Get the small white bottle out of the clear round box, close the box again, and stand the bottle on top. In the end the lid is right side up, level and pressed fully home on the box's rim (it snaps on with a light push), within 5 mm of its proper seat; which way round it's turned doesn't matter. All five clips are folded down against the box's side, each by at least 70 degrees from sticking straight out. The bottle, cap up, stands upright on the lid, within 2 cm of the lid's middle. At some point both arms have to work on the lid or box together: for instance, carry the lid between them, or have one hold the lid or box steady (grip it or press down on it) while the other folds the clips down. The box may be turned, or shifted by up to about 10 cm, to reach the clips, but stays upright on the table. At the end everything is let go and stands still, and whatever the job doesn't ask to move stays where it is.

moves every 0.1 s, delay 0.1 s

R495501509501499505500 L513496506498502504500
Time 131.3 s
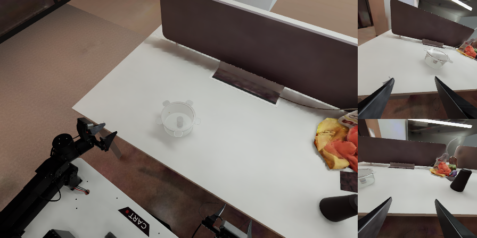C559 R550685271555509583584498445088 L427693353565520573575470441088

R490501518502498510500 L525491512496505509500
R490497521504499512500 L530480517499505509500
R492492521506501512500 L531477519501505509500
R491493522506501513500 L532481519500506510500
R491493521506501513500 L529484517499506510500
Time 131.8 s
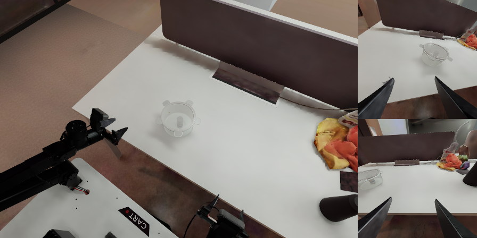C559 R544688280549518585585512449088 L440690359567537565574476437088

R491493522507501513500 L530486516498506510489
R490494524507500514500 L531489515497506512489
R490495521506500513500 L527492513497506511494
R489495522506500513500 L526493512497506512480
R488496524506500515500 L529493513496507513480
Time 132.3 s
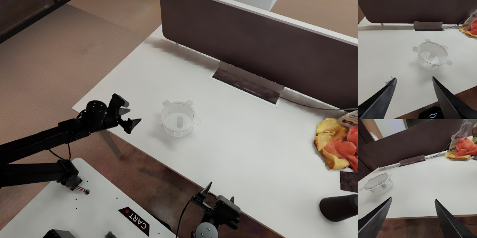C559 R538689290543524587581532451088 L455685366565552555571485431073

R490496521505500513500 L525494511496506511489
R490496521505500513494 L525495510496506512479
R487498524505499515494 L529495511495507514480
R489498520505499513500 L524495509496506512490
R487498521505499513492 L522496509496506512479
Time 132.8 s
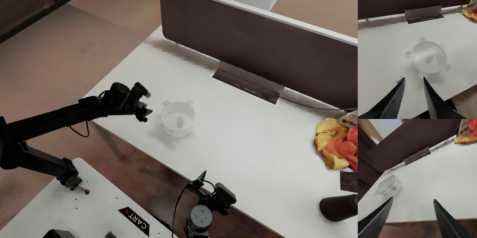C559 R532690302535529589572553455083 L471681373558569543565493424039

R485499524505499515492 L526496511495507514480
R487498521505499513500 L523496509496506511490
R487499521505499514492 L522497507496506512479
R485500524505498515492 L526495510495507514480
R486499520505498513500 L522496508496507512493
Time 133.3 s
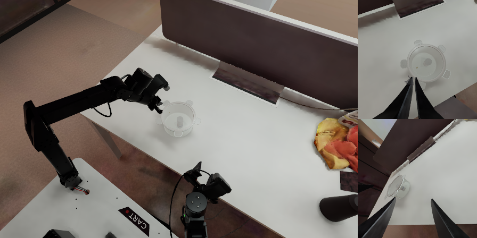C559 R526692311527531591561567458070 L483679378549580533558498419004

R484500522505498515492 L506501501497504508500
R481501528505498518492 L497501498499501504500
R479502531506497520488 L497499499
R479502531506497520492 L499498500
R478501531506498520489 L499498500
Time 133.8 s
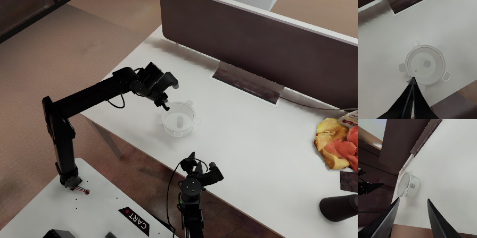C559 R518695323515532593543583465055 L487679379544585528555500417000

R478501531506498520492 L499498500
R487499519504499513500 L499498500
R489499516504498512492 L499498500
R487499519504498513492 L500498500
R486500519504498513500
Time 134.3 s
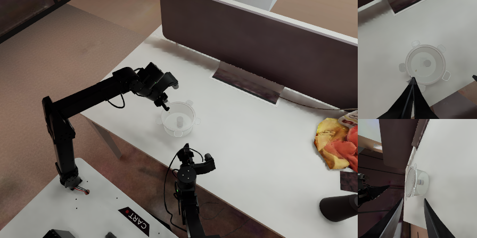C559 R510697334505529595522593470041 L487679379543586528555500416000

R491498512503499508500
R493497510503500506492
R493498510502499506492
R493498510502499507500
R495498509502499506500
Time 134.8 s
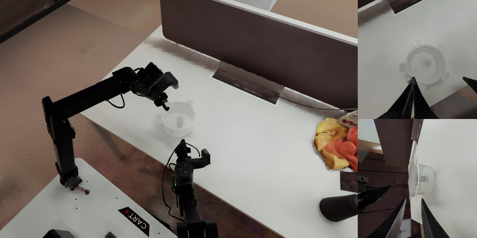C559 R505698340500527596510596473031 L487679379543586529555500416000

R495498508502500505500
R495498507502500504500
R495498507502499504500
R496498507502499504500
R497497505502500503500
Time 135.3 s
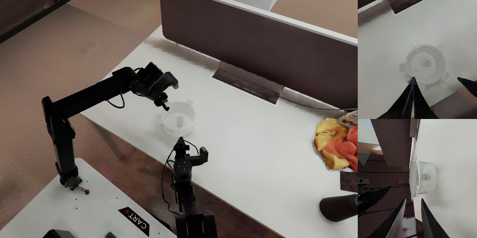C559 R503699343497526596503597474031 L487679379543585529555500416000

R499497503
R500497502
R500497501
R500496501
R501497501
R501497501
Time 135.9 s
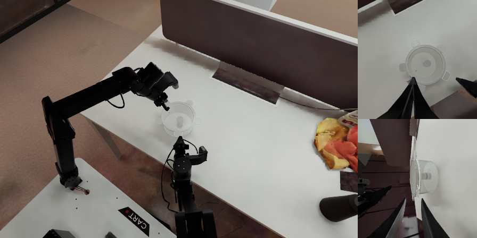C559 R502699344496525597502597475031 L487679379543585529555500416000

R501498501
hold
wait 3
R497505504500501500493 L507512505
R494511508500502500493 L515524510
R492515510500502500500 L521533513
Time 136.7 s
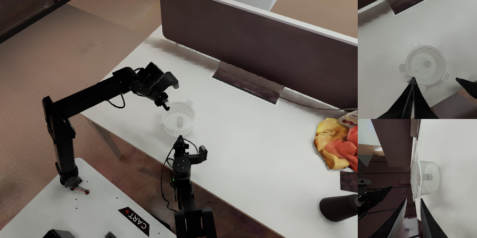C559 R502699346498524597501597476026 L488680380544585529555500416000

R495511511500502500495 L521535513
R498505511500501500495 L521532513
R500502510 L519528512
R500504506 L515520509
R500505506 L510517506
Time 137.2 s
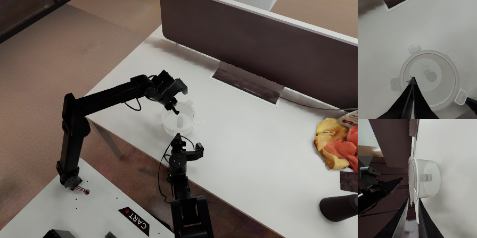C559 R500702351499523597501597477020 L497695385543586528554500416000

R499504507 L507516505
R499503507 L506518504
R499504504 L503514502
R499505503 L502512501
R499504503 L501512501
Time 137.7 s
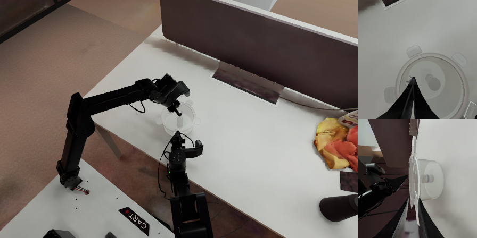C559 R500703354499523597501597477020 L499700387543585529554501416000

R499504503 L501513501
R499504503 L501513501
R499504502 L501511501
R499504503 L501509500
R499504505 L499509499
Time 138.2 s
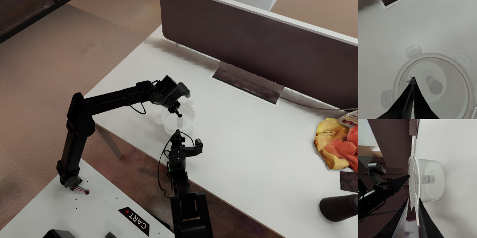C559 R500703355499523597501597477020 L500703387544585529554501416000

R499503504499499500480 L499509499
R499503501499499500480 L498509499
R499501500499499500492 L498509498
R499507498497499500494 L498510496497501502500
R500507498497499500494 L497510496497501502500
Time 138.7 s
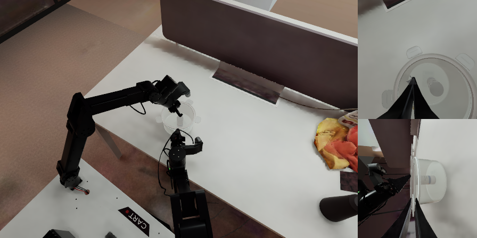C559 R500702357499522598500598478007 L500702388545584531555502416000

R500507498497499499494 L498509496497501502500
R500507498 L498509496497500502500
R499507498 L497508496497500502500
R499506498 L498507496
R500506498 L498507496
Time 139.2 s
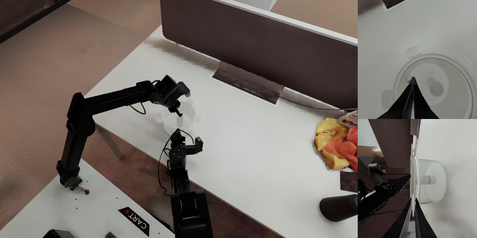C559 R500702357499522598500598478007 L500702388545584531555501416000

R500506498 L498507496
R500506499 L498507496
R500505499 L498507496
R500504499 L498507496
R500504499 L498507496
R500504499 L498507496
R500503499 L498507497
R500503499 L498507497
R500502499 L498507496
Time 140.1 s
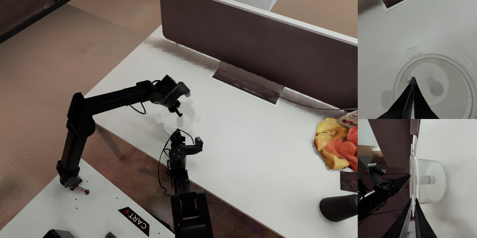C559 R500702357499523597501597477007 L500702388545584530555501416000

L498507496
R500501498 L498507497
R500501496 L498507497
R500498497 L498507497
R500495498 L497507498
R501491499 L497507499
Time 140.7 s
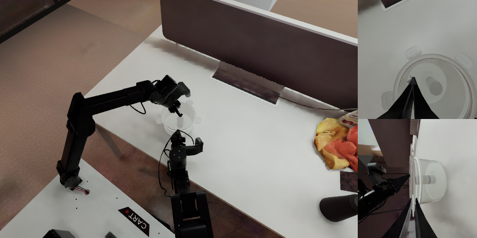C559 R500702356499523597502597477007 L500702388546584529554500416000

R501490499 L496508499
R501489500 L496508500
R501487501 L496508500
R501489501 L495508500
R500490501503501502494 L495508500500499503500
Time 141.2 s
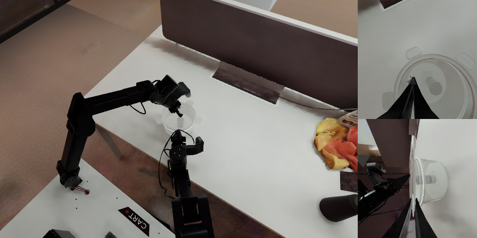C559 R500701355499527596502596473007 L501702387547584528554499416000

R500490501503501502494 L495508501500499503500
R501490501503501502494 L495508501500499503500
R500490501503501502494 L495508501500499503500
R500491502503501502494 L495508501500499503500
R500491502503501502494 L495508501500499503500
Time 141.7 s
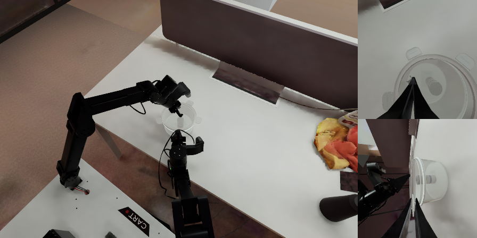C559 R500701355499527596502596473007 L501702387547584528554499416000

R500491502503501501494 L495508501500499503500
R500492502503501501494 L495508501500499503500
R501492502503501500494 L494508500500499503500
R501493502 L494508500500499504500
R501493502 L494508500499499504500
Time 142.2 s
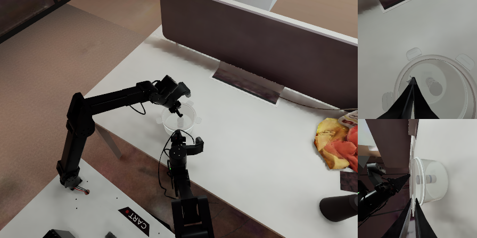C559 R500700355499527596501596473007 L501702387547583529554499416000

R501494501 L494508500499499504500
R501495501 L494509500499499504500
R501497501 L494509500499499504500
R500498501 L494509500499499503500
L494509500499499503500
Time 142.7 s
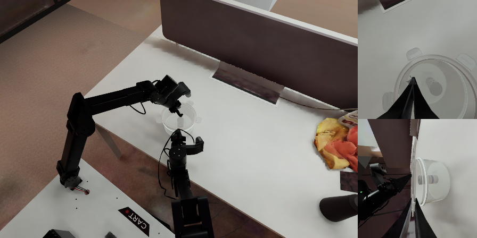C559 R500699355500525597501597475006 L501702387547583529554499416000

L494509500499499504500
L494509500499499504500
L494509500499499504500
L494509500499499504500
R500501500495500500514 L494508500499499504500
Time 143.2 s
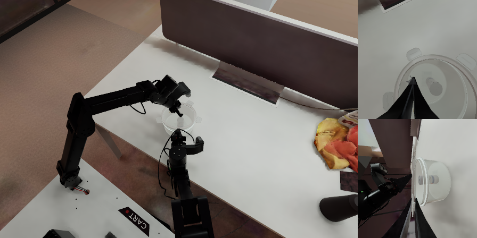C559 R500699355500525597501597475006 L501702387547584529554499416000

R500503499489500500509 L494507500499499503500
R500504498485499501510 L494507500499499503500
R500501499486500501500 L494506500500499503500
R498501502491499502500 L495506500500499503500
R498503505496499502500 L494506500500499503500
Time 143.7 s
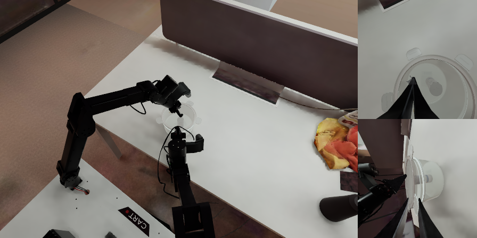C559 R500700355501542591503591458019 L501702387547584528554499416000

R497502507 L494506500500499503500
R497502509 L494506500500499503500
R497501506 L494506500499499503500
R498499503501499502481 L494506500499499503500
R498498502501499502481 L494505500499499503500
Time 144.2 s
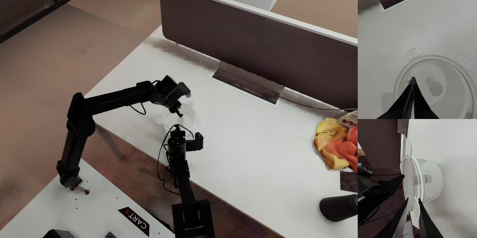C559 R500701357500543590503590457016 L501702387547583529554499416000

R498500502500499502488 L494506499499499503500
R498505500498499502490 L495507498499500504500
R498506499498499502490 L495507498499500504500
R498506498498499501490 L495507497498500503500
R499504497504499501490 L495507497498500503500
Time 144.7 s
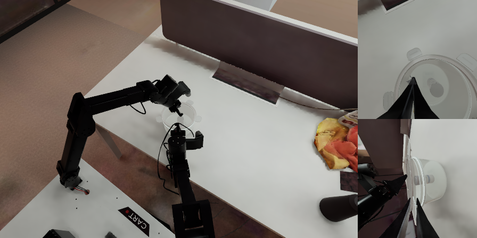C559 R500699358500541591501591459011 L501702388546583530554500416000

R499502495510500500490 L495507497498500503500
R499498496513500500490 L495506498499499503500
R500492498514500500491 L494506500500499503500
R501494498509500499492 L494506500500499503500
R500494500505500499492 L494506501500499503500
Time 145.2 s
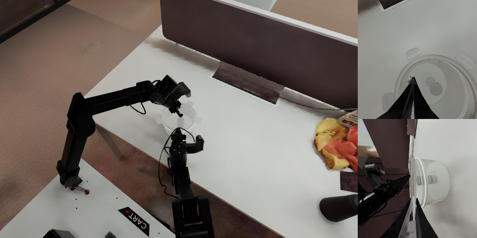C559 R500700356499528596500596472009 L501702387547584528553499415000

R500493501504500499492 L495506501500499503500
R500493501503500499492 L495506501500499503500
R500492501503500499492 L495506501500498503500
R500493501503500499492 L495506501500498503500
R500493501503500500493 L494506502500499503500
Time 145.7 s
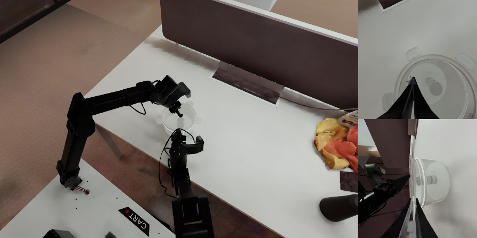C559 R500701356499527596501596473009 L501702387547584528553499415000

R500493501 L494506502500499503500
R500494501 L495506501500499503500
R500494501 L495505501500499503500
R500495501 L495506501500499503500
R500496500 L495506501500498503500
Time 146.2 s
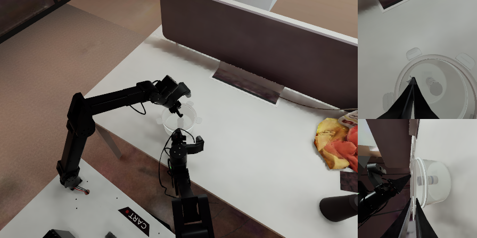C559 R500700356499526597501597474009 L501702387547584528553499415000

R500496500 L495506501500498503500
R500497500 L494506502500499503500
R500498500 L494506502500499503500
R499498500 L495506501500499503500
R499498500 L495506501500499503500
L495506501500499503500
L495506501500498503500
L494506501499498503500
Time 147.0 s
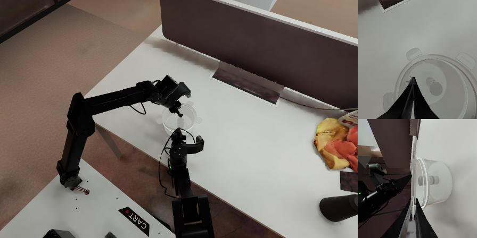C559 R500699356499525597501597475008 L501702387547584528553499415000

L494506501500499503500
L495506501500499503500
L495506501500499503500
R500499500502500500493 L494491501500499503500
R500498500503500500493 L494476501500499503500
R501498501503500500493 L496475501
R502500500505501499493 L499469501
R502501499507501499493 L499463502503499496500
R504501499507501500493 L498459501504499495500
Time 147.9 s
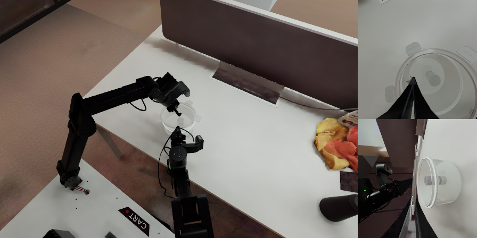C559 R500695357499516599501599484008 L497699385539589525554499416000

R506499499507501500493 L498454501505500494500
R520503500503504500493 L501463503505500494500
R534509500499507499493 L504473505505500494500
R540512500496509499493 L506479506504499494500
R539513499496508500493 L507479507505499494500
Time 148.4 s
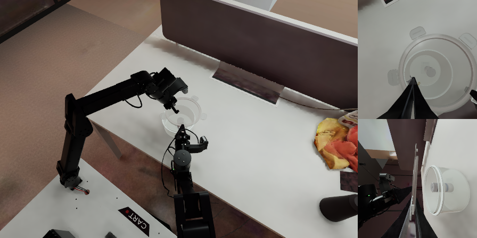C559 R507692357504506600500600494008 L495692383539589524554499416000

R540512499496508500493 L507479507505500494500
R539511499497508500493 L507480507505500494500
R540510497497508500493 L506485500503500496514
R540510496497508500493 L504492493501500499511
R540510496497508501493 L502499488499500502507
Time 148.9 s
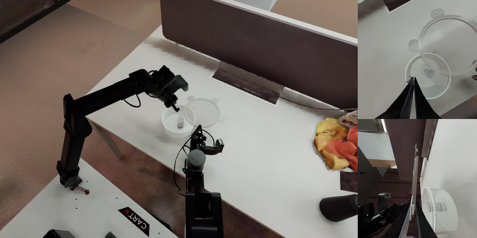C559 R525693356517506598499600494008 L496688384541587527554500416007

R539510495497508501493 L501502485498500503511
R536510495497508501493 L500502487498499503511
R532510495497507501493 L500501489498499503506
R526510496497505501493 L499501491498499503500
R515510498497503501493 L500503489498499503512
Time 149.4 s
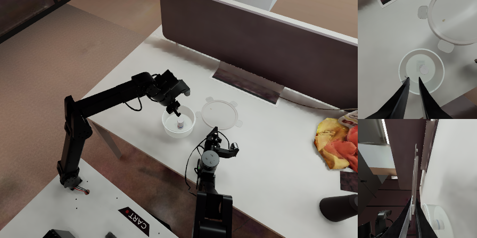C559 R541692354528506596499600494008 L497689378537590524554500416021

R506510499497501501493 L500506487498500504512
R503511500497500501493 L500506487498500504506
R502511500497500501493 L500505492498500503500
R501511500497500501493 L500504495498499503512
R501511500497500501493 L500504494499499503512
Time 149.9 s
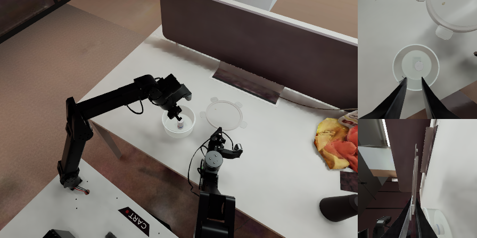C559 R545692354530506595499600494008 L497690373533592521554500416035

R501510500497500501493 L500504492499500503506
R501507500 L500504492498500503500
R500504500 L499505493498499503500
L500504494
L500503496
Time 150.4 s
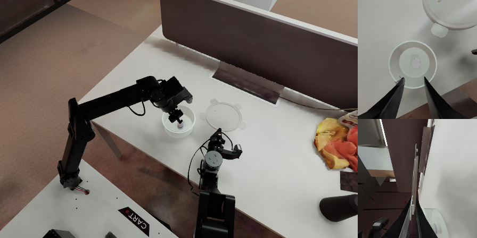C559 R545695354530509595498600492008 L497691370530593519554500416043

L500502499
L499502500
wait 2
L505514503
L511527506
L514533508
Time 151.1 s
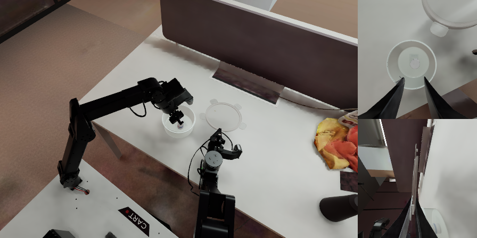C559 R545695354530509595498600491008 L498694370529594519554500416043

L513528508
L511520507
L507516505
L505514503
L504512502
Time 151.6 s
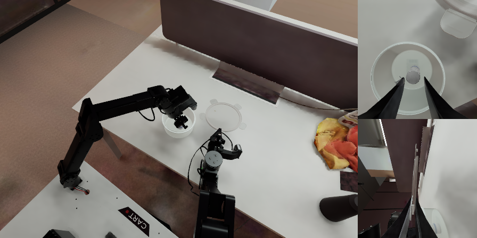C559 R545695354530509595498600491008 L502706372528594519554500416043

L503508502
L502507502
L501508502
L501509502
L502509501
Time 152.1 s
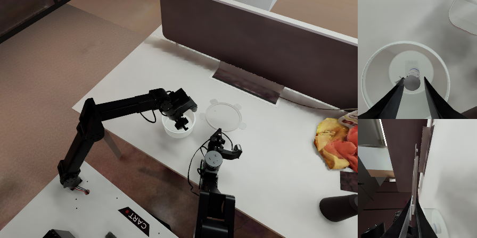C559 R545695354530509595498600491008 L502710372529594519554500416043

L502508501
L501505501500500500460
L501502502500500500460
L501501501500501500470
L501501501500501500470
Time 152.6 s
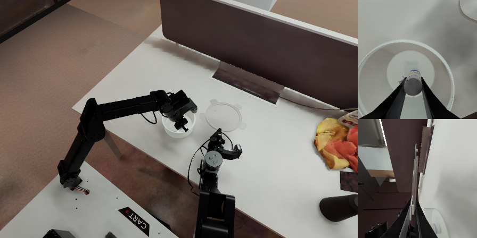C559 R545695354530509595498600491008 L503712372529594519554500416031

L501501500500500500470
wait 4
L500486500
L500471500
L499462500
L498461499
L496463498
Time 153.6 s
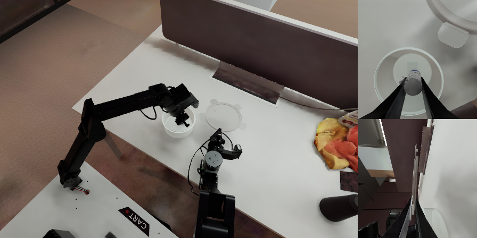C559 R545695354530509595498600491008 L504700373530593520555500416031

L496465498
R486500501500502500494 L487469494
R471500503500504500493 L478471490
R469500503500504500493 L479474490500501501490
R472500502500505500494 L477473490
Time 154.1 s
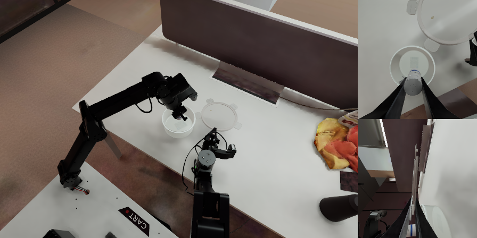C559 R537695355532509594498600491008 L500687371528594519555500416031

R476501502500507500493 L472476488500502499490
R476501502500507500493 L471476488
R469501502499506501494 L484483493
R468501502499507500494 L495492497
R474501501499506500494 L499499498
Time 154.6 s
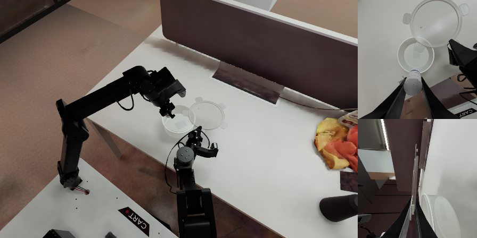C559 R522694356539508592498600492008 L489678368529594519554501416031

R474502501499506500493 L500498498
R470501502500507500493 L500498498
R476502501500507500493 L500497499
R471503501499505500493 L500497499
R473502501499506500493 L500497500
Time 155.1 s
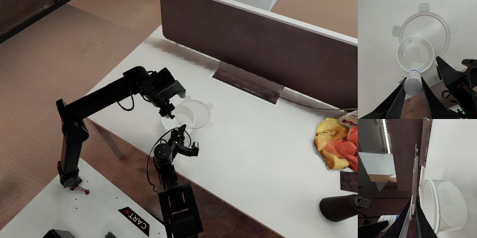C559 R506694358545508589498600493008 L489678367529594519554500416031

R477502500499506500494
R486502499499504499494
R490502499499504499493
R489502500499504499494
R490502500499504499493
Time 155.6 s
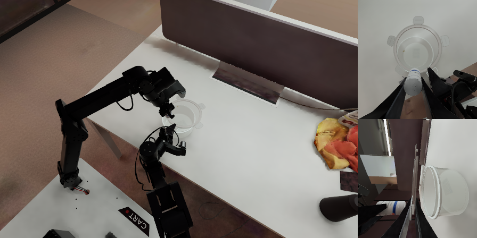C559 R497694359550507586497600493008 L489678367529594519553500415031

R489502499
R492502499
R494502500499503500494
R494502500498503500493
R494502499
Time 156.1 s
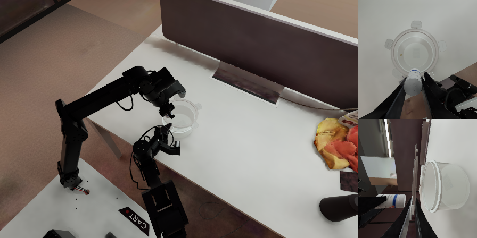C559 R492694360552507585497600493008 L489678367529594519553500415031

R494502499
R497503499
R500502498
R502502498
R502501499
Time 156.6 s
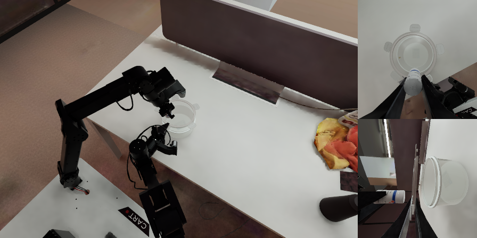C559 R489694360552508585497600492008 L489678367529594519553500415031

R502501499
R502501498
R501501499
hold
hold
hold
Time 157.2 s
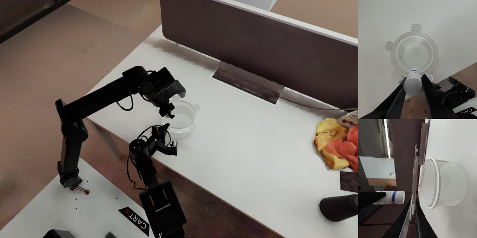C559 R490695359553508584498600492008 L489678367529594519553500415031

hold
R500507498499501501494
R499513497497501502493
R499516498495500503494 L508499504
R500516499493500504493 L515499509
R501511501494500504494 L517504511
R501509502493499503493 L515509509499500503490
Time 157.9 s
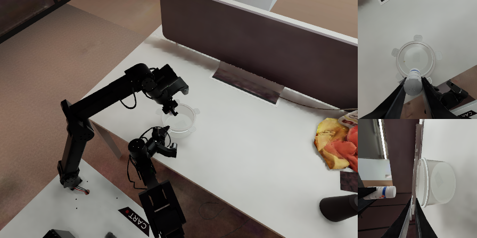C559 R489699359554514583493599488008 L493676370531593520553500415031

R501512502493498501493 L512512507
R501514502493498500493 L509514506
R501514502494497500493 L507513504
R500516501494497500493 L506512503
R499518500494497500493 L504510503
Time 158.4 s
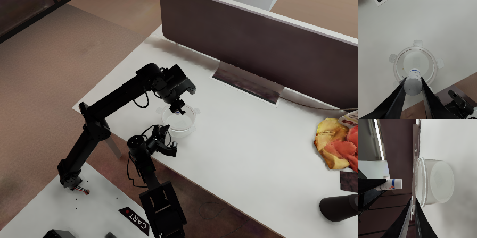C559 R490699360554518582489598486008 L499680373530593519553500415031

R499519499494497499493 L504509503
R499520499494497499493 L504509503
R499520499494497499493 L503510502
R499519499494497499493 L504510503
R499519499494497499493 L504509503
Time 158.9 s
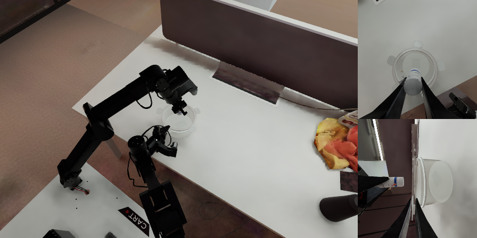C559 R490700360554519582488598485008 L501683374530594519553500415031

R499518499494497499493 L502506502
R499517499494497499493 L501502501
R499517499494498499493 L500502500
R499516499494498499493 L499504500
R499516499494497499493 L499503500
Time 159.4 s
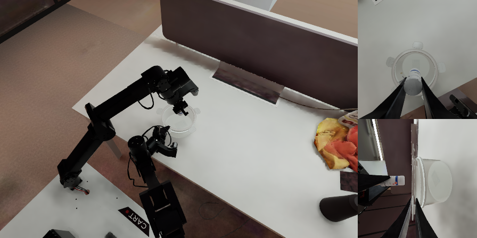C559 R490701360554520582488598484008 L502685375529594519553500415031

R499513499495497499493 L500500501
R499510500496498499493
R499507500497499499492
R499505500
R498504500
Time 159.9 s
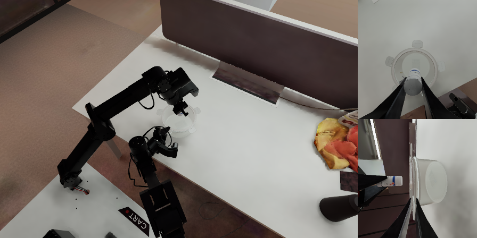C559 R490703360553522582488598482009 L502685375529594519553500415031

R498504500
R499503500
R499503500
R499503500
R499503500
R499503500
R499502500
R500502500
R500502500
R499502500
R499502500
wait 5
R499501500 L500507501
L499513501
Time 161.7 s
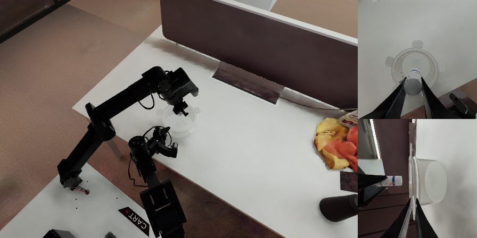C559 R490703360553522582489598481009 L501686375529594519553501415031

R500500500 L500513502
L501507503500499498490
L502505502
L502506500
R499499500 L501506500
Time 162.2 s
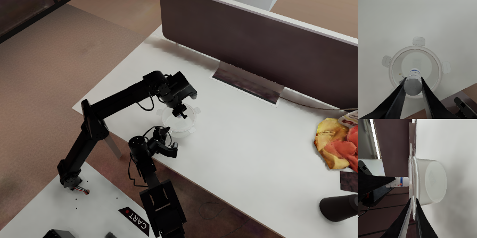C559 R490703360553522582489598481009 L501691375528594519554501416031

L502506499
L502506499
R499498500 L501508500
R499498500500499500514 L501508499
R500498500500499500514 L501507499
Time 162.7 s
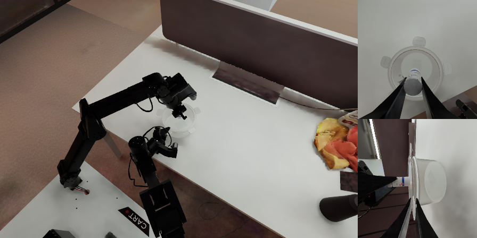C559 R490704360553523582489597480010 L501693375530593520554501416031

R500496500501500500510 L500507499
L500507499
L500507498
L500507498
L500506499
L500505499
L500505499
L500505499
L500504499
L499504499
L499504499
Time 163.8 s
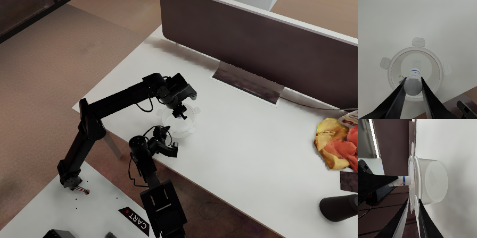C559 R490703360552523582489597480019 L501693376530593520554500416031

L499504499
L499504499
L499504499
L499504499
L499504499
L499504499
R493499487 L499504499
R485498475 L499504499
R486493472503504500500 L499504499
R494482484503502502495 L498504499
R504462499506501506495 L498503499
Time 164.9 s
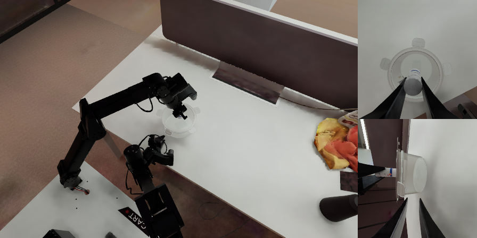C559 R482713350545534582495593464021 L501693376531593520554500416031

R509454506506500508492 L498504498
R508458506504499507494 L498504498
R508465506502498506494 L498503499
R509467508502497506500 L498503499
R510466510502497506500 L498503498
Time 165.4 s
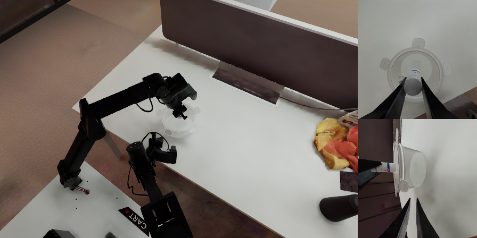C559 R482709349532548582493587451010 L501693376531593520554500416031

R511465512502496506500 L498503498
R509464513502496505500 L498504498
R509464514502496504500 L498503498
R509465515503495504491 L498503498
R510465516503495504491 L498503498
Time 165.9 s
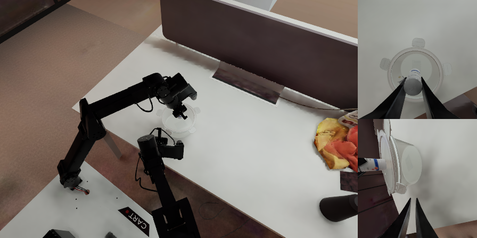C559 R484709349513566574494575434005 L501693376531593520554500416031

R510475517507499502500 L498504498
R509485518511503499500 L498504498
R510486522513506498500 L498503498
R512484526514506498500 L498503499
R515475531515507499500 L498503498
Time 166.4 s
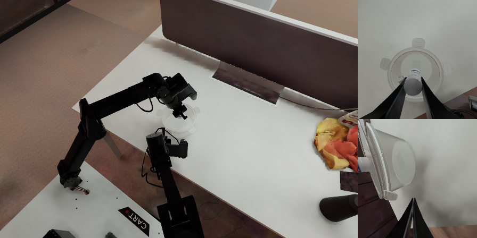C559 R485715349505573569496569428000 L501693376531593520554500416031

R517469534515507499500 L498503498
R514467529514507498500 L498504498
R510467523514506498500 L498504498
R502467507513506497500 L498503498
R493465494513506497500 L498503498
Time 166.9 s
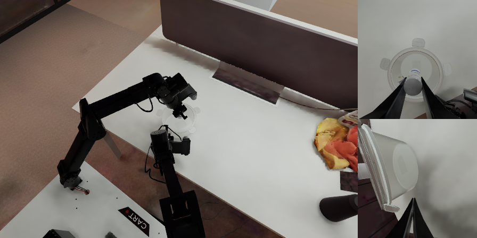C559 R488716352505572569495569428000 L501693376531593520554500416031

R495463500514507498500 L498503498
R516454509516504499500 L498503498
R535450509515500499500 L498504498
R536449512515500499500 L498504498
R533451515516497499500 L498503498
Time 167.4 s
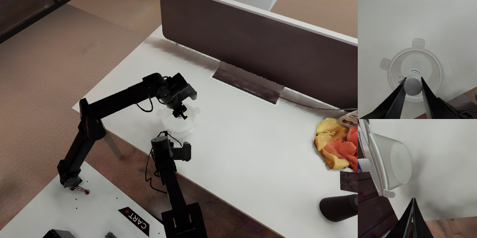C559 R490712344500573569499569427000 L501693376531593520554500416031

R535455514514493498500 L498503498
R530458517514496497500 L498504498
R534463524514496497500 L498504498
R536470529513493497500 L498503498
R535470530514495496500 L498503498
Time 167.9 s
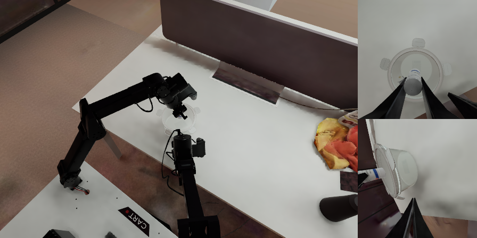C559 R500707344484571568507570429000 L501693376531593520554500416031

R538473531514495495500 L498504498
R538474533513493495500 L498503498
R535474531513494495500 L498503498
R526484525512500493500 L498504498
R514494522511503493500 L498503498
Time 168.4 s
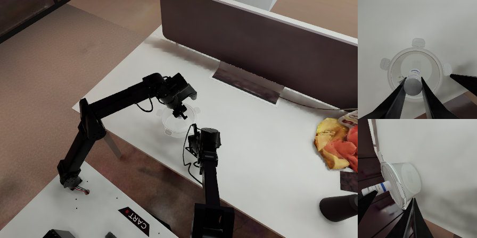C559 R514707350472569567515572432000 L501693376531593520554500416031

R506494524512504494500 L498503498
R507489527513505493500 L498504498
R506480532513506493500 L498504498
R504475534513507493500 L498503498
R508473530513507494500 L498503498
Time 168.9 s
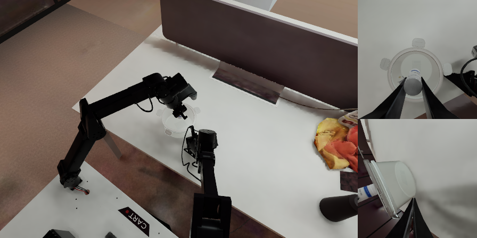C559 R510715352470569565517571432000 L501693376531593520554500416031

R513473524512507494500 L498503498
R525471511512507494500 L498503498
R534469500512507494500 L498503498
R531468505513507493500 L498503498
R529460526516503494500 L498504498
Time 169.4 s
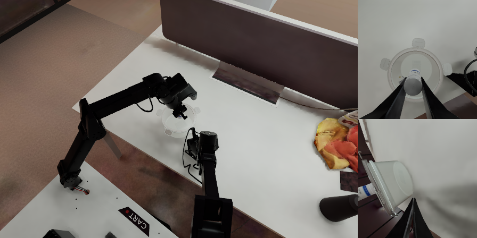C559 R513715349470570565516571431000 L501693376531593520554500416031

R531456540517499495500 L498503498
R530458539516498495500 L498503498
R531464538514498494500 L498504498
R528466543515496495500 L498504498
R522468537514498495500 L498503498
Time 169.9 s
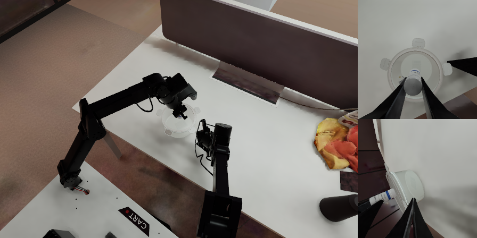C559 R521707359461563567518577439000 L501693376531593520554500416031

R514474539514498495500 L498503498
R511477548515496495500 L498503498
R511479543515497494500 L498503498
R509479542514497494500 L498503498
R509478549515497495500 L498503498
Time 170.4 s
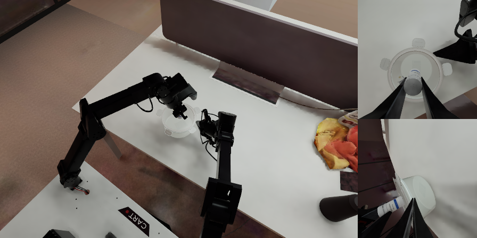C559 R522707373449556566522582447000 L502693376531593520554500416031

R507477544515497495500 L498504498
R507488527512501494500 L497504498
R508497518511504493500 L497504498
R506495516512505493500 L498503498
R503490515512505493500 L498503498
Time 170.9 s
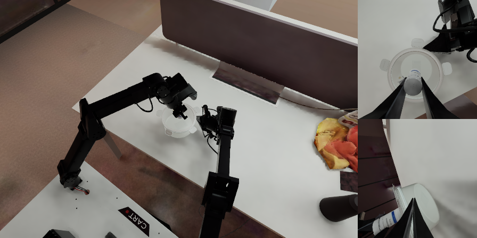C559 R521712379444552564523584451000 L502693376531593520554500416031

R499481515512505493500 L497504498
R496472515513505493500 L497504498
R497470516512504493500 L498504498
R498469517512503494500 L498503498
R503469519512502495500 L497503498
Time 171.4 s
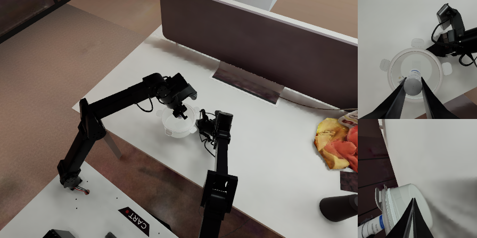C559 R520716378446553565523584451000 L502693376531593520554500416031

R508468521512502495500 L497503498
R511468521512502495500 L497504498
R513472520511503494500 L498504498
R515474520511504494500 L498503498
R518474521511505493500 L497503498
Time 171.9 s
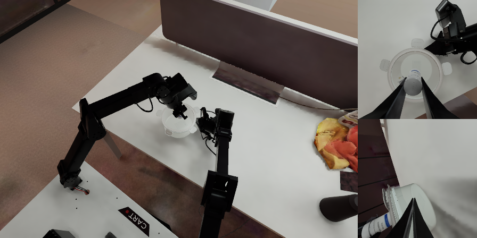C559 R520714379444552564523584452000 L502693376531593520554500416031

R519475521511505493500 L497504498
R519475520511505492500 L498504498
R518476519511505492500 L498503498
R516476518511505492500 L497503498
R513477518511505493500 L497503498
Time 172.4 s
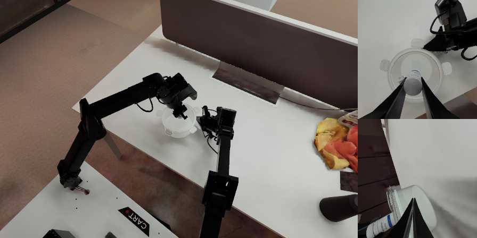C559 R522713380443552564523585452000 L502693376531593520554500416031

R513477518511505493500 L497504498
R513476518511506492500 L497504498
R513476518511506492500 L498503498
R512478515510505493500 L498503498
R508481511508503496500 L497504498
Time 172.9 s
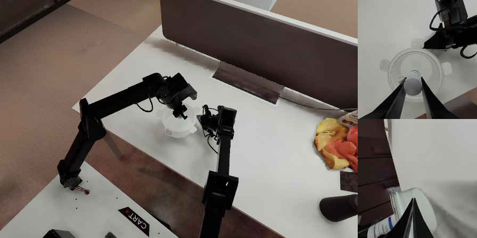C559 R523712382446551567525586455000 L502693376531593520554500416031

R505488507505502497500 L497503498
R503495503 L498503498
R502499501 L497504498
L497504498
L497503498
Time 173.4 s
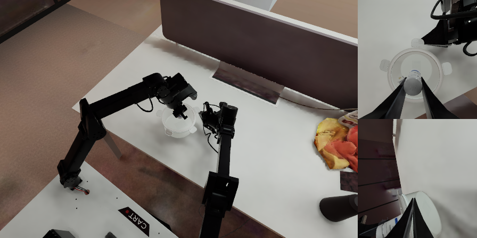C559 R525708385449549571527587459000 L502693376531593520554500416031

L497503498
R512497494 L497504498
R525494487 L497503498
R523488488497502504500 L497503498
R512484492494504508500 L497504498
R494479499492504511500 L497503498
R481474504492503512500 L497503498
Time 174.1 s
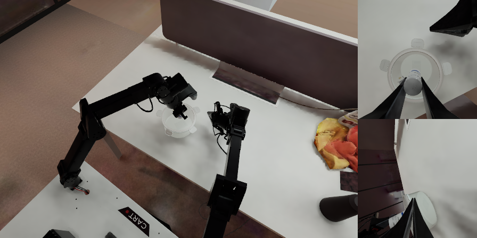C559 R534701382451549572518587454000 L502693376531593520554500416031

R475485508494503510500 L497504498
R473505510493503509500 L497504498
R482520506493502505500 L497503498
R492523502496501502500 L497504498
R497526499 L497504498
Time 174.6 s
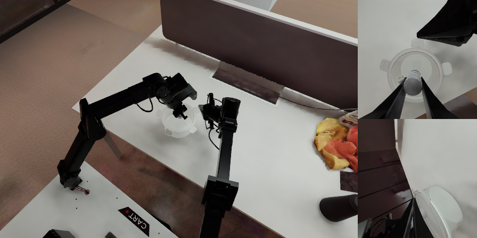C559 R524697386448548571509586449000 L502693376531593520554500416031

R501528499 L497503498
R497519499 L497503498
R493512498 L497504498
R490508496 L497504498
R488505495 L497503498
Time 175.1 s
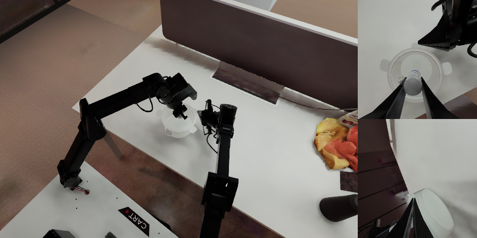C559 R523706384449549571508585448000 L502693376531593520554500416031

R489502496 L497503498
R492501498 L497504498
R501500502 L497503498
R506500504 L497503498
R508502504 L497504498
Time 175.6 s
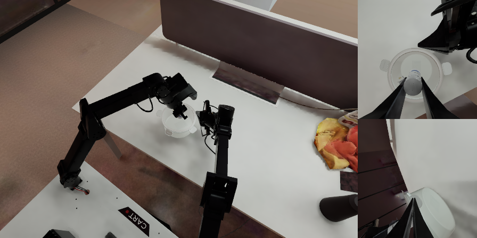C559 R522705384450548572509586449000 L502693376531593520554500416031

R508510502497499501500 L497504498
R508511501497499501500 L497503498
R506509501498498501500 L497503498
R504507501 L497503498
R504508500 L497504497
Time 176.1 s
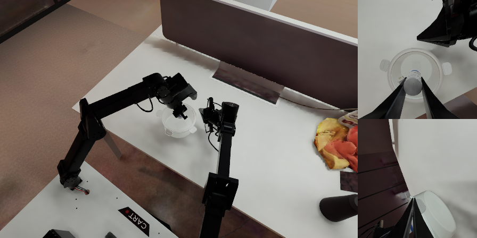C559 R526704387449548572508586449000 L502693376531593520554500416031

R504508500 L497503497
R502508499 L497503498
R500509498 L497503498
R498509498 L497503497
R498508498 L497504498
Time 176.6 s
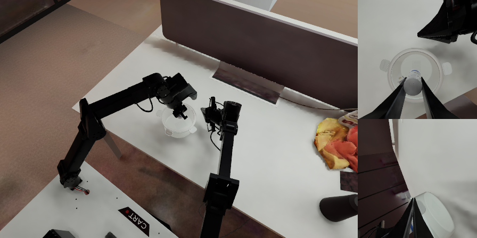C559 R528704387449548572508586449000 L502693376531593520554500416031

R498508498 L497504498
R498508498 L497503498
R498507499 L497503498
R499504499 L497504497
L497504498
L497503498
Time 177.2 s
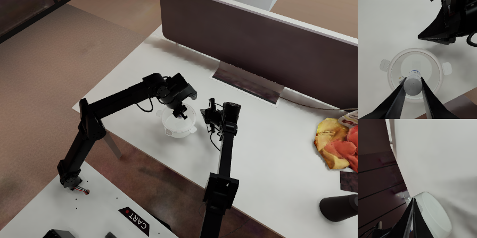C559 R527707387448549570508585448000 L502693376531593520554500416031

L497503498
L497503498
L497504497
R503490484499503497500 L497504498
R506480468498506493500 L497503498
R507470466500507491500 L497503498
R506468470503507490500 L497504498
R504482478501505492500 L497504498
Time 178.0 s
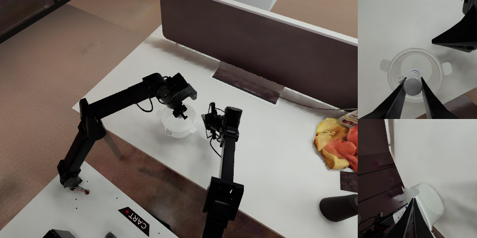C559 R528700375455554571511582444000 L502693376531593520554500416031

R495493478499506492500 L497503497
R486498474499507492500 L497503498
R484495479500506493500 L497504498
R482493481500505493500 L497504497
R482497477499507492500 L497503498
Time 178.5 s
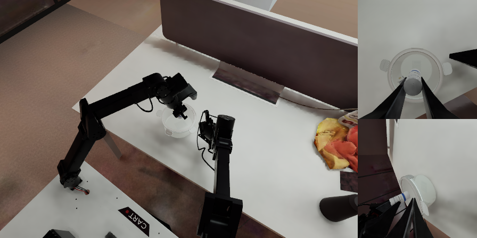C559 R522698362467561572516579441000 L502693376531593520554500416031

R485499479499507493500 L497503498
R493503491501505496500 L497504497
R499509500501503498500 L497503498
R502517503 L497503498
R502522503 L497504497
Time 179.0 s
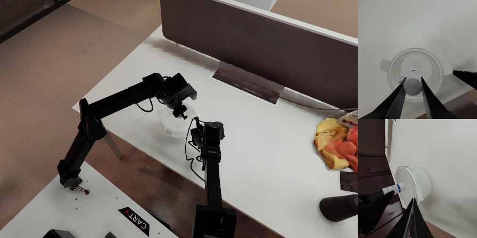C559 R516699356474563573520578440000 L502693376531593520554500416031

R498521504 L497503498
R496515507 L497503498
R495509510 L497503498
R492505511 L497504497
R495501508 L497504497
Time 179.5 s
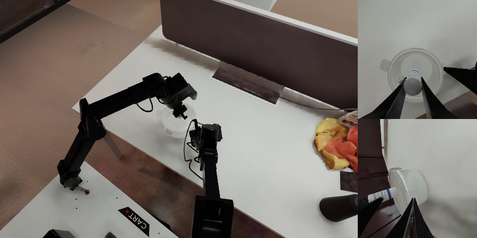C559 R515707358476564573519577439000 L502693376531593520554500416031

R498500504 L497503498
R509499491 L497503498
R520498480 L497504498
R519496481 L497504497
R502487486502506499500 L497503498
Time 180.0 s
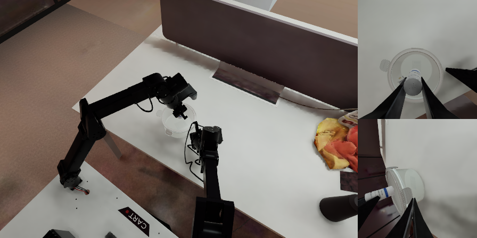C559 R518707355476564572519577438000 L502693376531593520554500416031

R480483486502509500500 L497503498
R472483489501509500500 L497504497
R476484491501512500500 L497503497
R477485490500514500500 L497504498
R483488492500513500500 L497503498
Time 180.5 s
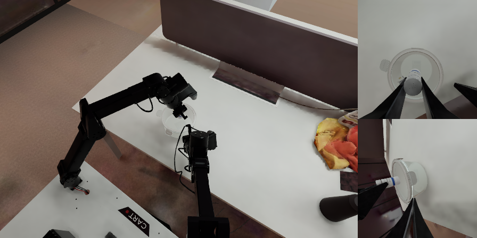C559 R508700348484563576512577438000 L502693376531593520554500416031

R477493499500513500500 L497503498
R474498505499515500500 L497503497
R479499507500514500500 L497503497
R477501508500514500500 L497503498
R475502510499516500500 L497504498
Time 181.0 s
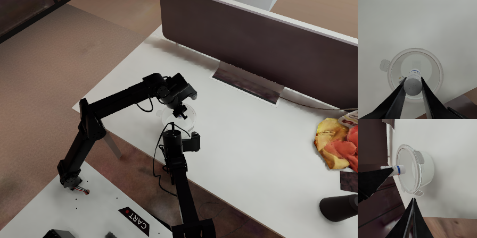C559 R493697350498563578501578437000 L502693376531593520554500416031

R479502510499515499500 L497503497
R490508505500509499500 L497503498
R504514502500506499500 L497504498
R510519502500505499500 L497503498
R507522503500503499500 L497503497
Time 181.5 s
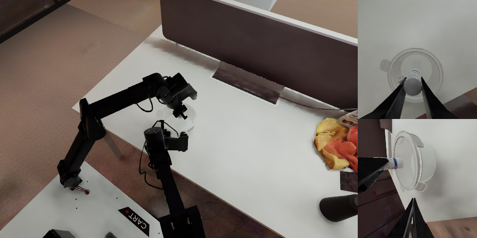C559 R486700352506563577496577437000 L502693376531593520554500416031

R507520505 L497503497
R508515508 L497504498
R509508511 L497503498
R509503512 L497503497
R506499509 L497503497
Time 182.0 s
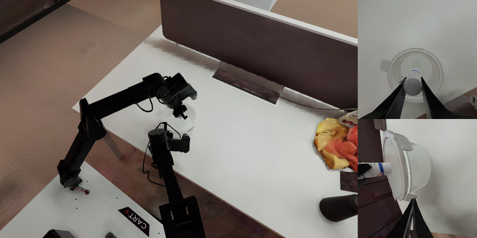C559 R488707355507564576495577436000 L502693376531593520554500416031

R505500504 L497504498
R500500495 L497504498
R498500490 L497503498
R498499488 L497503498
R497495491502503500500 L497503497
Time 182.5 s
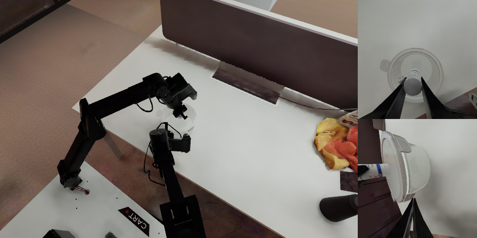C559 R488708354507565576496576435000 L502693376531593520554500416031

R498494493502503500500 L497503497
R500496493502503500500 L497504498
R500496493502503499500 L497503498
R500496494501503499500 L497503498
R500496494501503499500 L497503497
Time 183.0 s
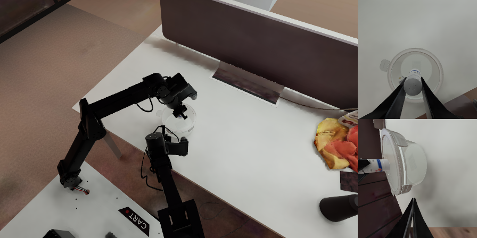C559 R486707351507564577495577436000 L502693376531593520554500416031

R502497496501503499500 L497503498
R504499497 L497503498
R504499499 L497503498
R504498499 L497503498
R504497500 L497503498
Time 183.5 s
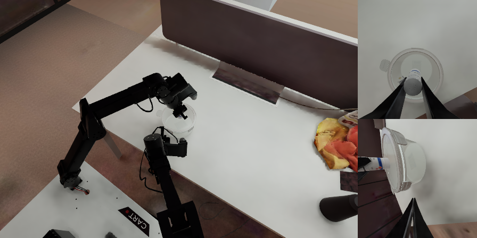C559 R485707350507564577495577436000 L502693376531593520554500416031

R504498500 L497503498
R503498499 L497503498
R501499499 L497503498
R500499500 L497503498
L497503497
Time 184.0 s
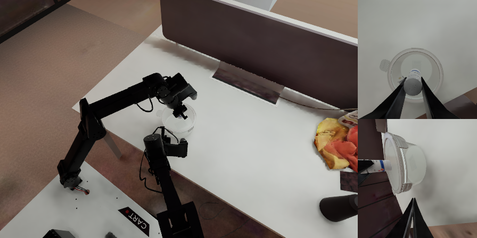C559 R486706350509563577494577437000 L502693376531593520554500416031

L497503498
L497503498
L497503498
L497499498
L497496498
L497497497499500502517
L497497497500500501517
L498497498500500501514
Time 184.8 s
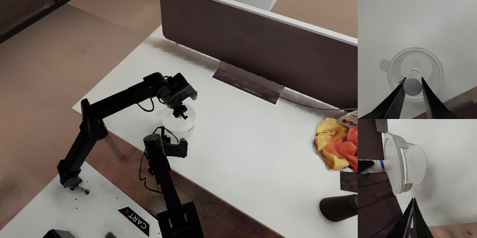C559 R486706350509563577494578437000 L501694375528594518554500416039

L503489502502500497500
L504485503503500496500
L505485503503500496500
L504486503503500496500
L502490502502500497500
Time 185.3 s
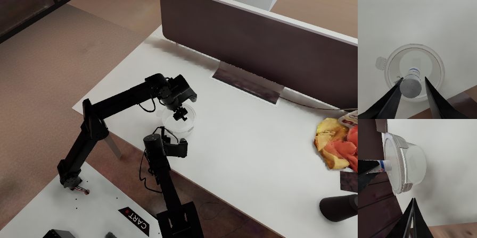C559 R486706350509563577494578437000 L500695375527595517553500416046

L501495501
hold
hold
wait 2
R506497497500498500500 L488498492502503495500
R512494495499496500500 L476497484504506491500
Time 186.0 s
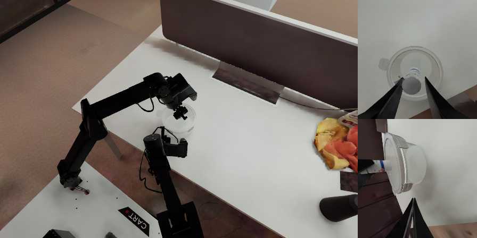C559 R486706349509563577494578437000 L500694374529594518553500415046

R510494496499496500500 L483492489505506489500
R512495494499496500500 L485495500506507487490
R514496491498494500500 L477503504506508487490
R518491496498491500500 L473506512507509486476
R524489501498489500500 L477504519508510484480
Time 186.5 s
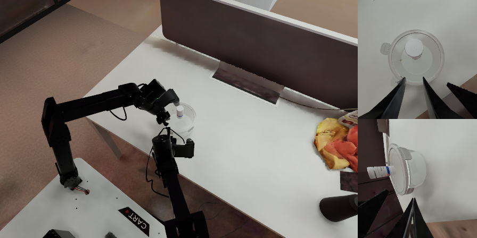C559 R493702347504563577497577437000 L486694371545587521545499411033

R516494501498492499500 L488502514505508489490
R513494509498491499500 L487502513505508489481
R515491518497489500500 L482505514506510487481
R514495515498491500500 L485504513505507490494
R508504518497495500500 L498504506503505495500
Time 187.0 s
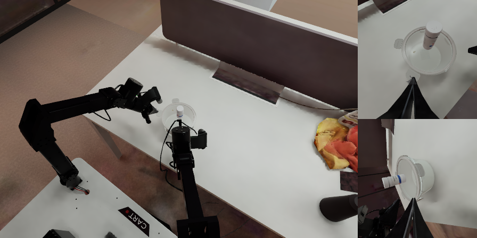C559 R504696352496564577504577436000 L474697378561575523536499407000

R499508528497496500500 L507506499501504497500
R498506527498497500500 L505509499
R499511513 L505518498
R499515502 L505524498
R499517500 L508523498
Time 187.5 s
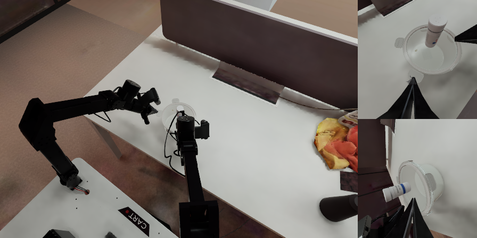C559 R505699362494566575506575435000 L475701379564573523534500406000

R498517500 L511516498
R498512501 L513509498
R498506501 L514506497
R498503500 L510503498
R498503500 L506501499
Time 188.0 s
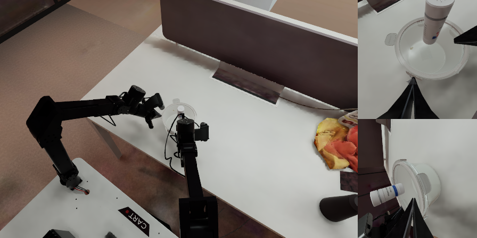C559 R505703362494566575506575434000 L479707378564573522532500405000

R498503500 L489499504
R498503500 L474498507
R499503500 L475498506
L494491511497504499500
L510484517495508499500
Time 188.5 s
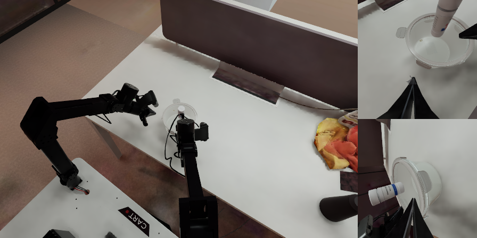C559 R504703362493566575506575434000 L472706381564573523534500406000

L511484518495507499500
L511488516493507500500
L515488518492508500500
L513490514493507500500
L518497509492508500500
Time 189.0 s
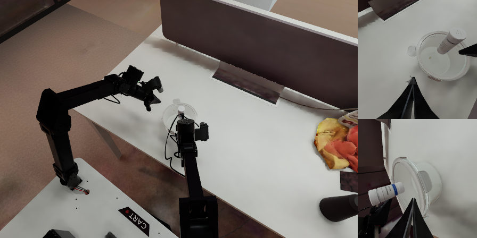C559 R504703362493566575507575435000 L478697392567573513525494403000

L527501509491510500500
L524503505492509499500
L525504502492508499500
L531503505491509499500
L528504503492508499500
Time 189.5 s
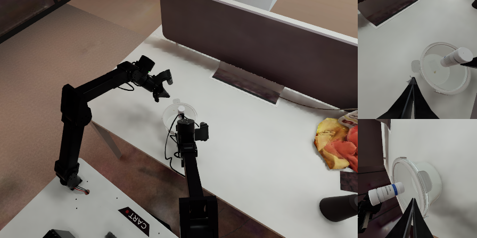C559 R504703362493566575507575435000 L490696399568573499514485402000

L513512494493505500500
L503515492496503500500
L502520494498502499500
L503523496
L504517493
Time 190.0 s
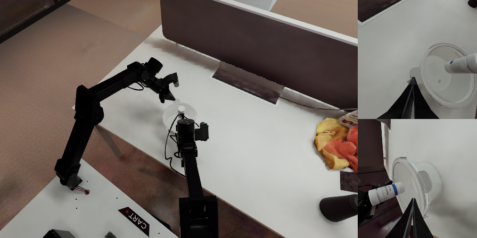C559 R504703362493566575507575435000 L495705399567574491510479403000

L505510490
L506503487
L506500486
L504498491
L503498493
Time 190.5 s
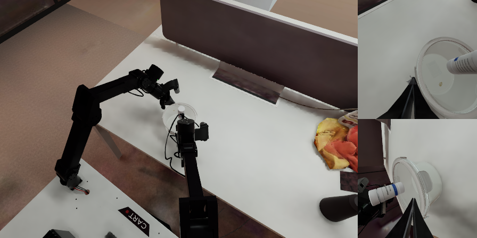C559 R504703362493566575507575435000 L495708395567574492510481402000

L502497500497502499500
L501497505497502499500
L499499508497501499500
L497503507
L498502506
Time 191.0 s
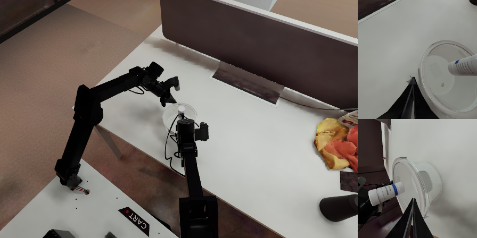C559 R504703362493566575507575435000 L495707398567573492510480402000

L499501504
L500501504498502499500
L500502504498502499500
L499502504
L499502500498501499500
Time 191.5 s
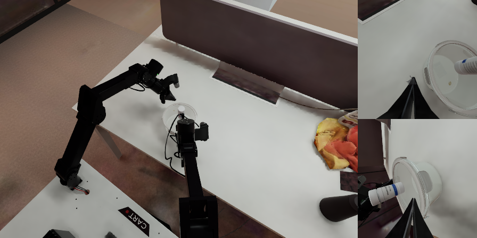C559 R504703362493566575507575435000 L495706402567574492510481402000

L500501498498501499500
L501501497498502499500
L501500498
L501501497498501498500
L501503497497501499500
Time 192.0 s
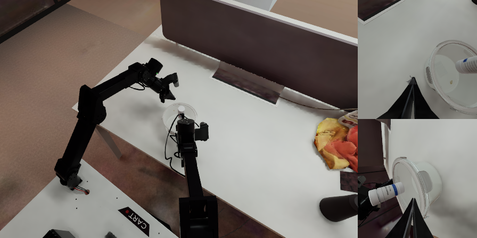C559 R504703362493566575507575435000 L495706402567573492509480402000

L501501498
hold
hold
hold
hold
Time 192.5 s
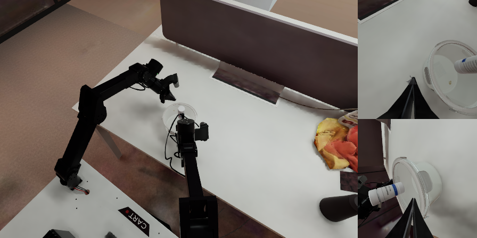C559 R504703362493566575507575435000 L495707402568573490508479403000

R500491498 L487493498502498501500
R500481497 L474486497504495501500
R500475497 L469478500506493501500
R501464492503500500500 L472478497508492501500
R502456486505500500500 L473484488508492502500
R502456484506500501500 L476487485507493503500
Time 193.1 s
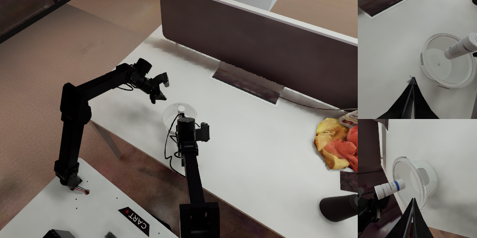C559 R505698357493569572507572431000 L482701397566575498516483403000

R502461483505500500518 L479487483508493502518
R501463481504500500518 L479490479508492502518
R501463482504500500512 L482491479507492502512
R501471490504500500500 L489493489505494501500
R500483498504500500523 L490494492505495501523
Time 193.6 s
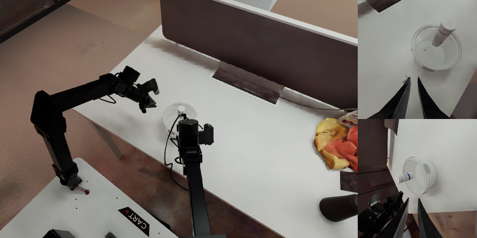C559 R506684348493568573507573432018 L472696386563577510526491404017

R500489502504500500522 L489496491504495502523
R500489503504500500511 L490495491504496502512
R500488504504500500500 L492495494504496501500
R500487504505500500500 L493497495504496501500
R500486505505500500500 L495497497504497501500
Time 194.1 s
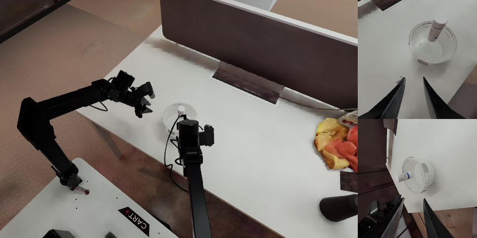C559 R506684347493569572507572431040 L468695381561577516531495405039

R499488505505500500500 L496497498503497501500
R500493503 L495497498503497501500
R500496502 L495498497503497501500
L496498498503498501500
L497498501503498500500
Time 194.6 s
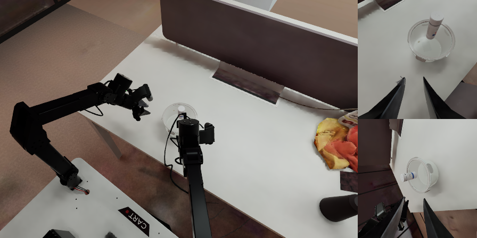C559 R506681348493566575507575434040 L465694378560578520534498406039

L499498502
L499499503
L500499504
L499499503
L499499503
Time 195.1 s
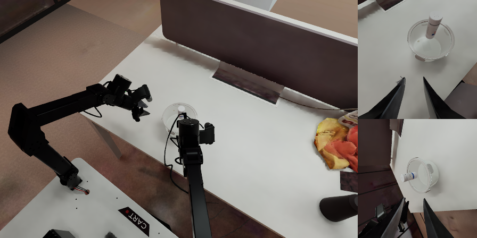C559 R506680348493566575507575434040 L465694377560577521534499406039

L500499502
hold
hold
hold
hold
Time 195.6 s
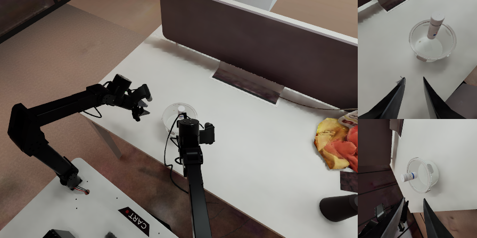C559 R506680348493566575507575435040 L465693378560577522535500406039

hold
hold
hold
hold
hold
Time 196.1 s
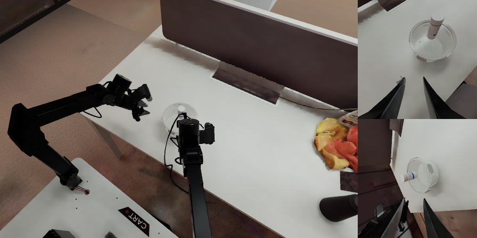C559 R506680348493566575507575435040 L465693378560577522535500406039

hold
hold
hold
hold
hold
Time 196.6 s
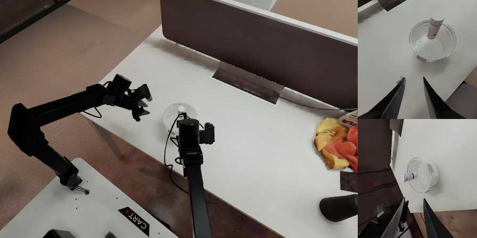C559 R506680348493566575507575434040 L465693378560577522535500406039

done
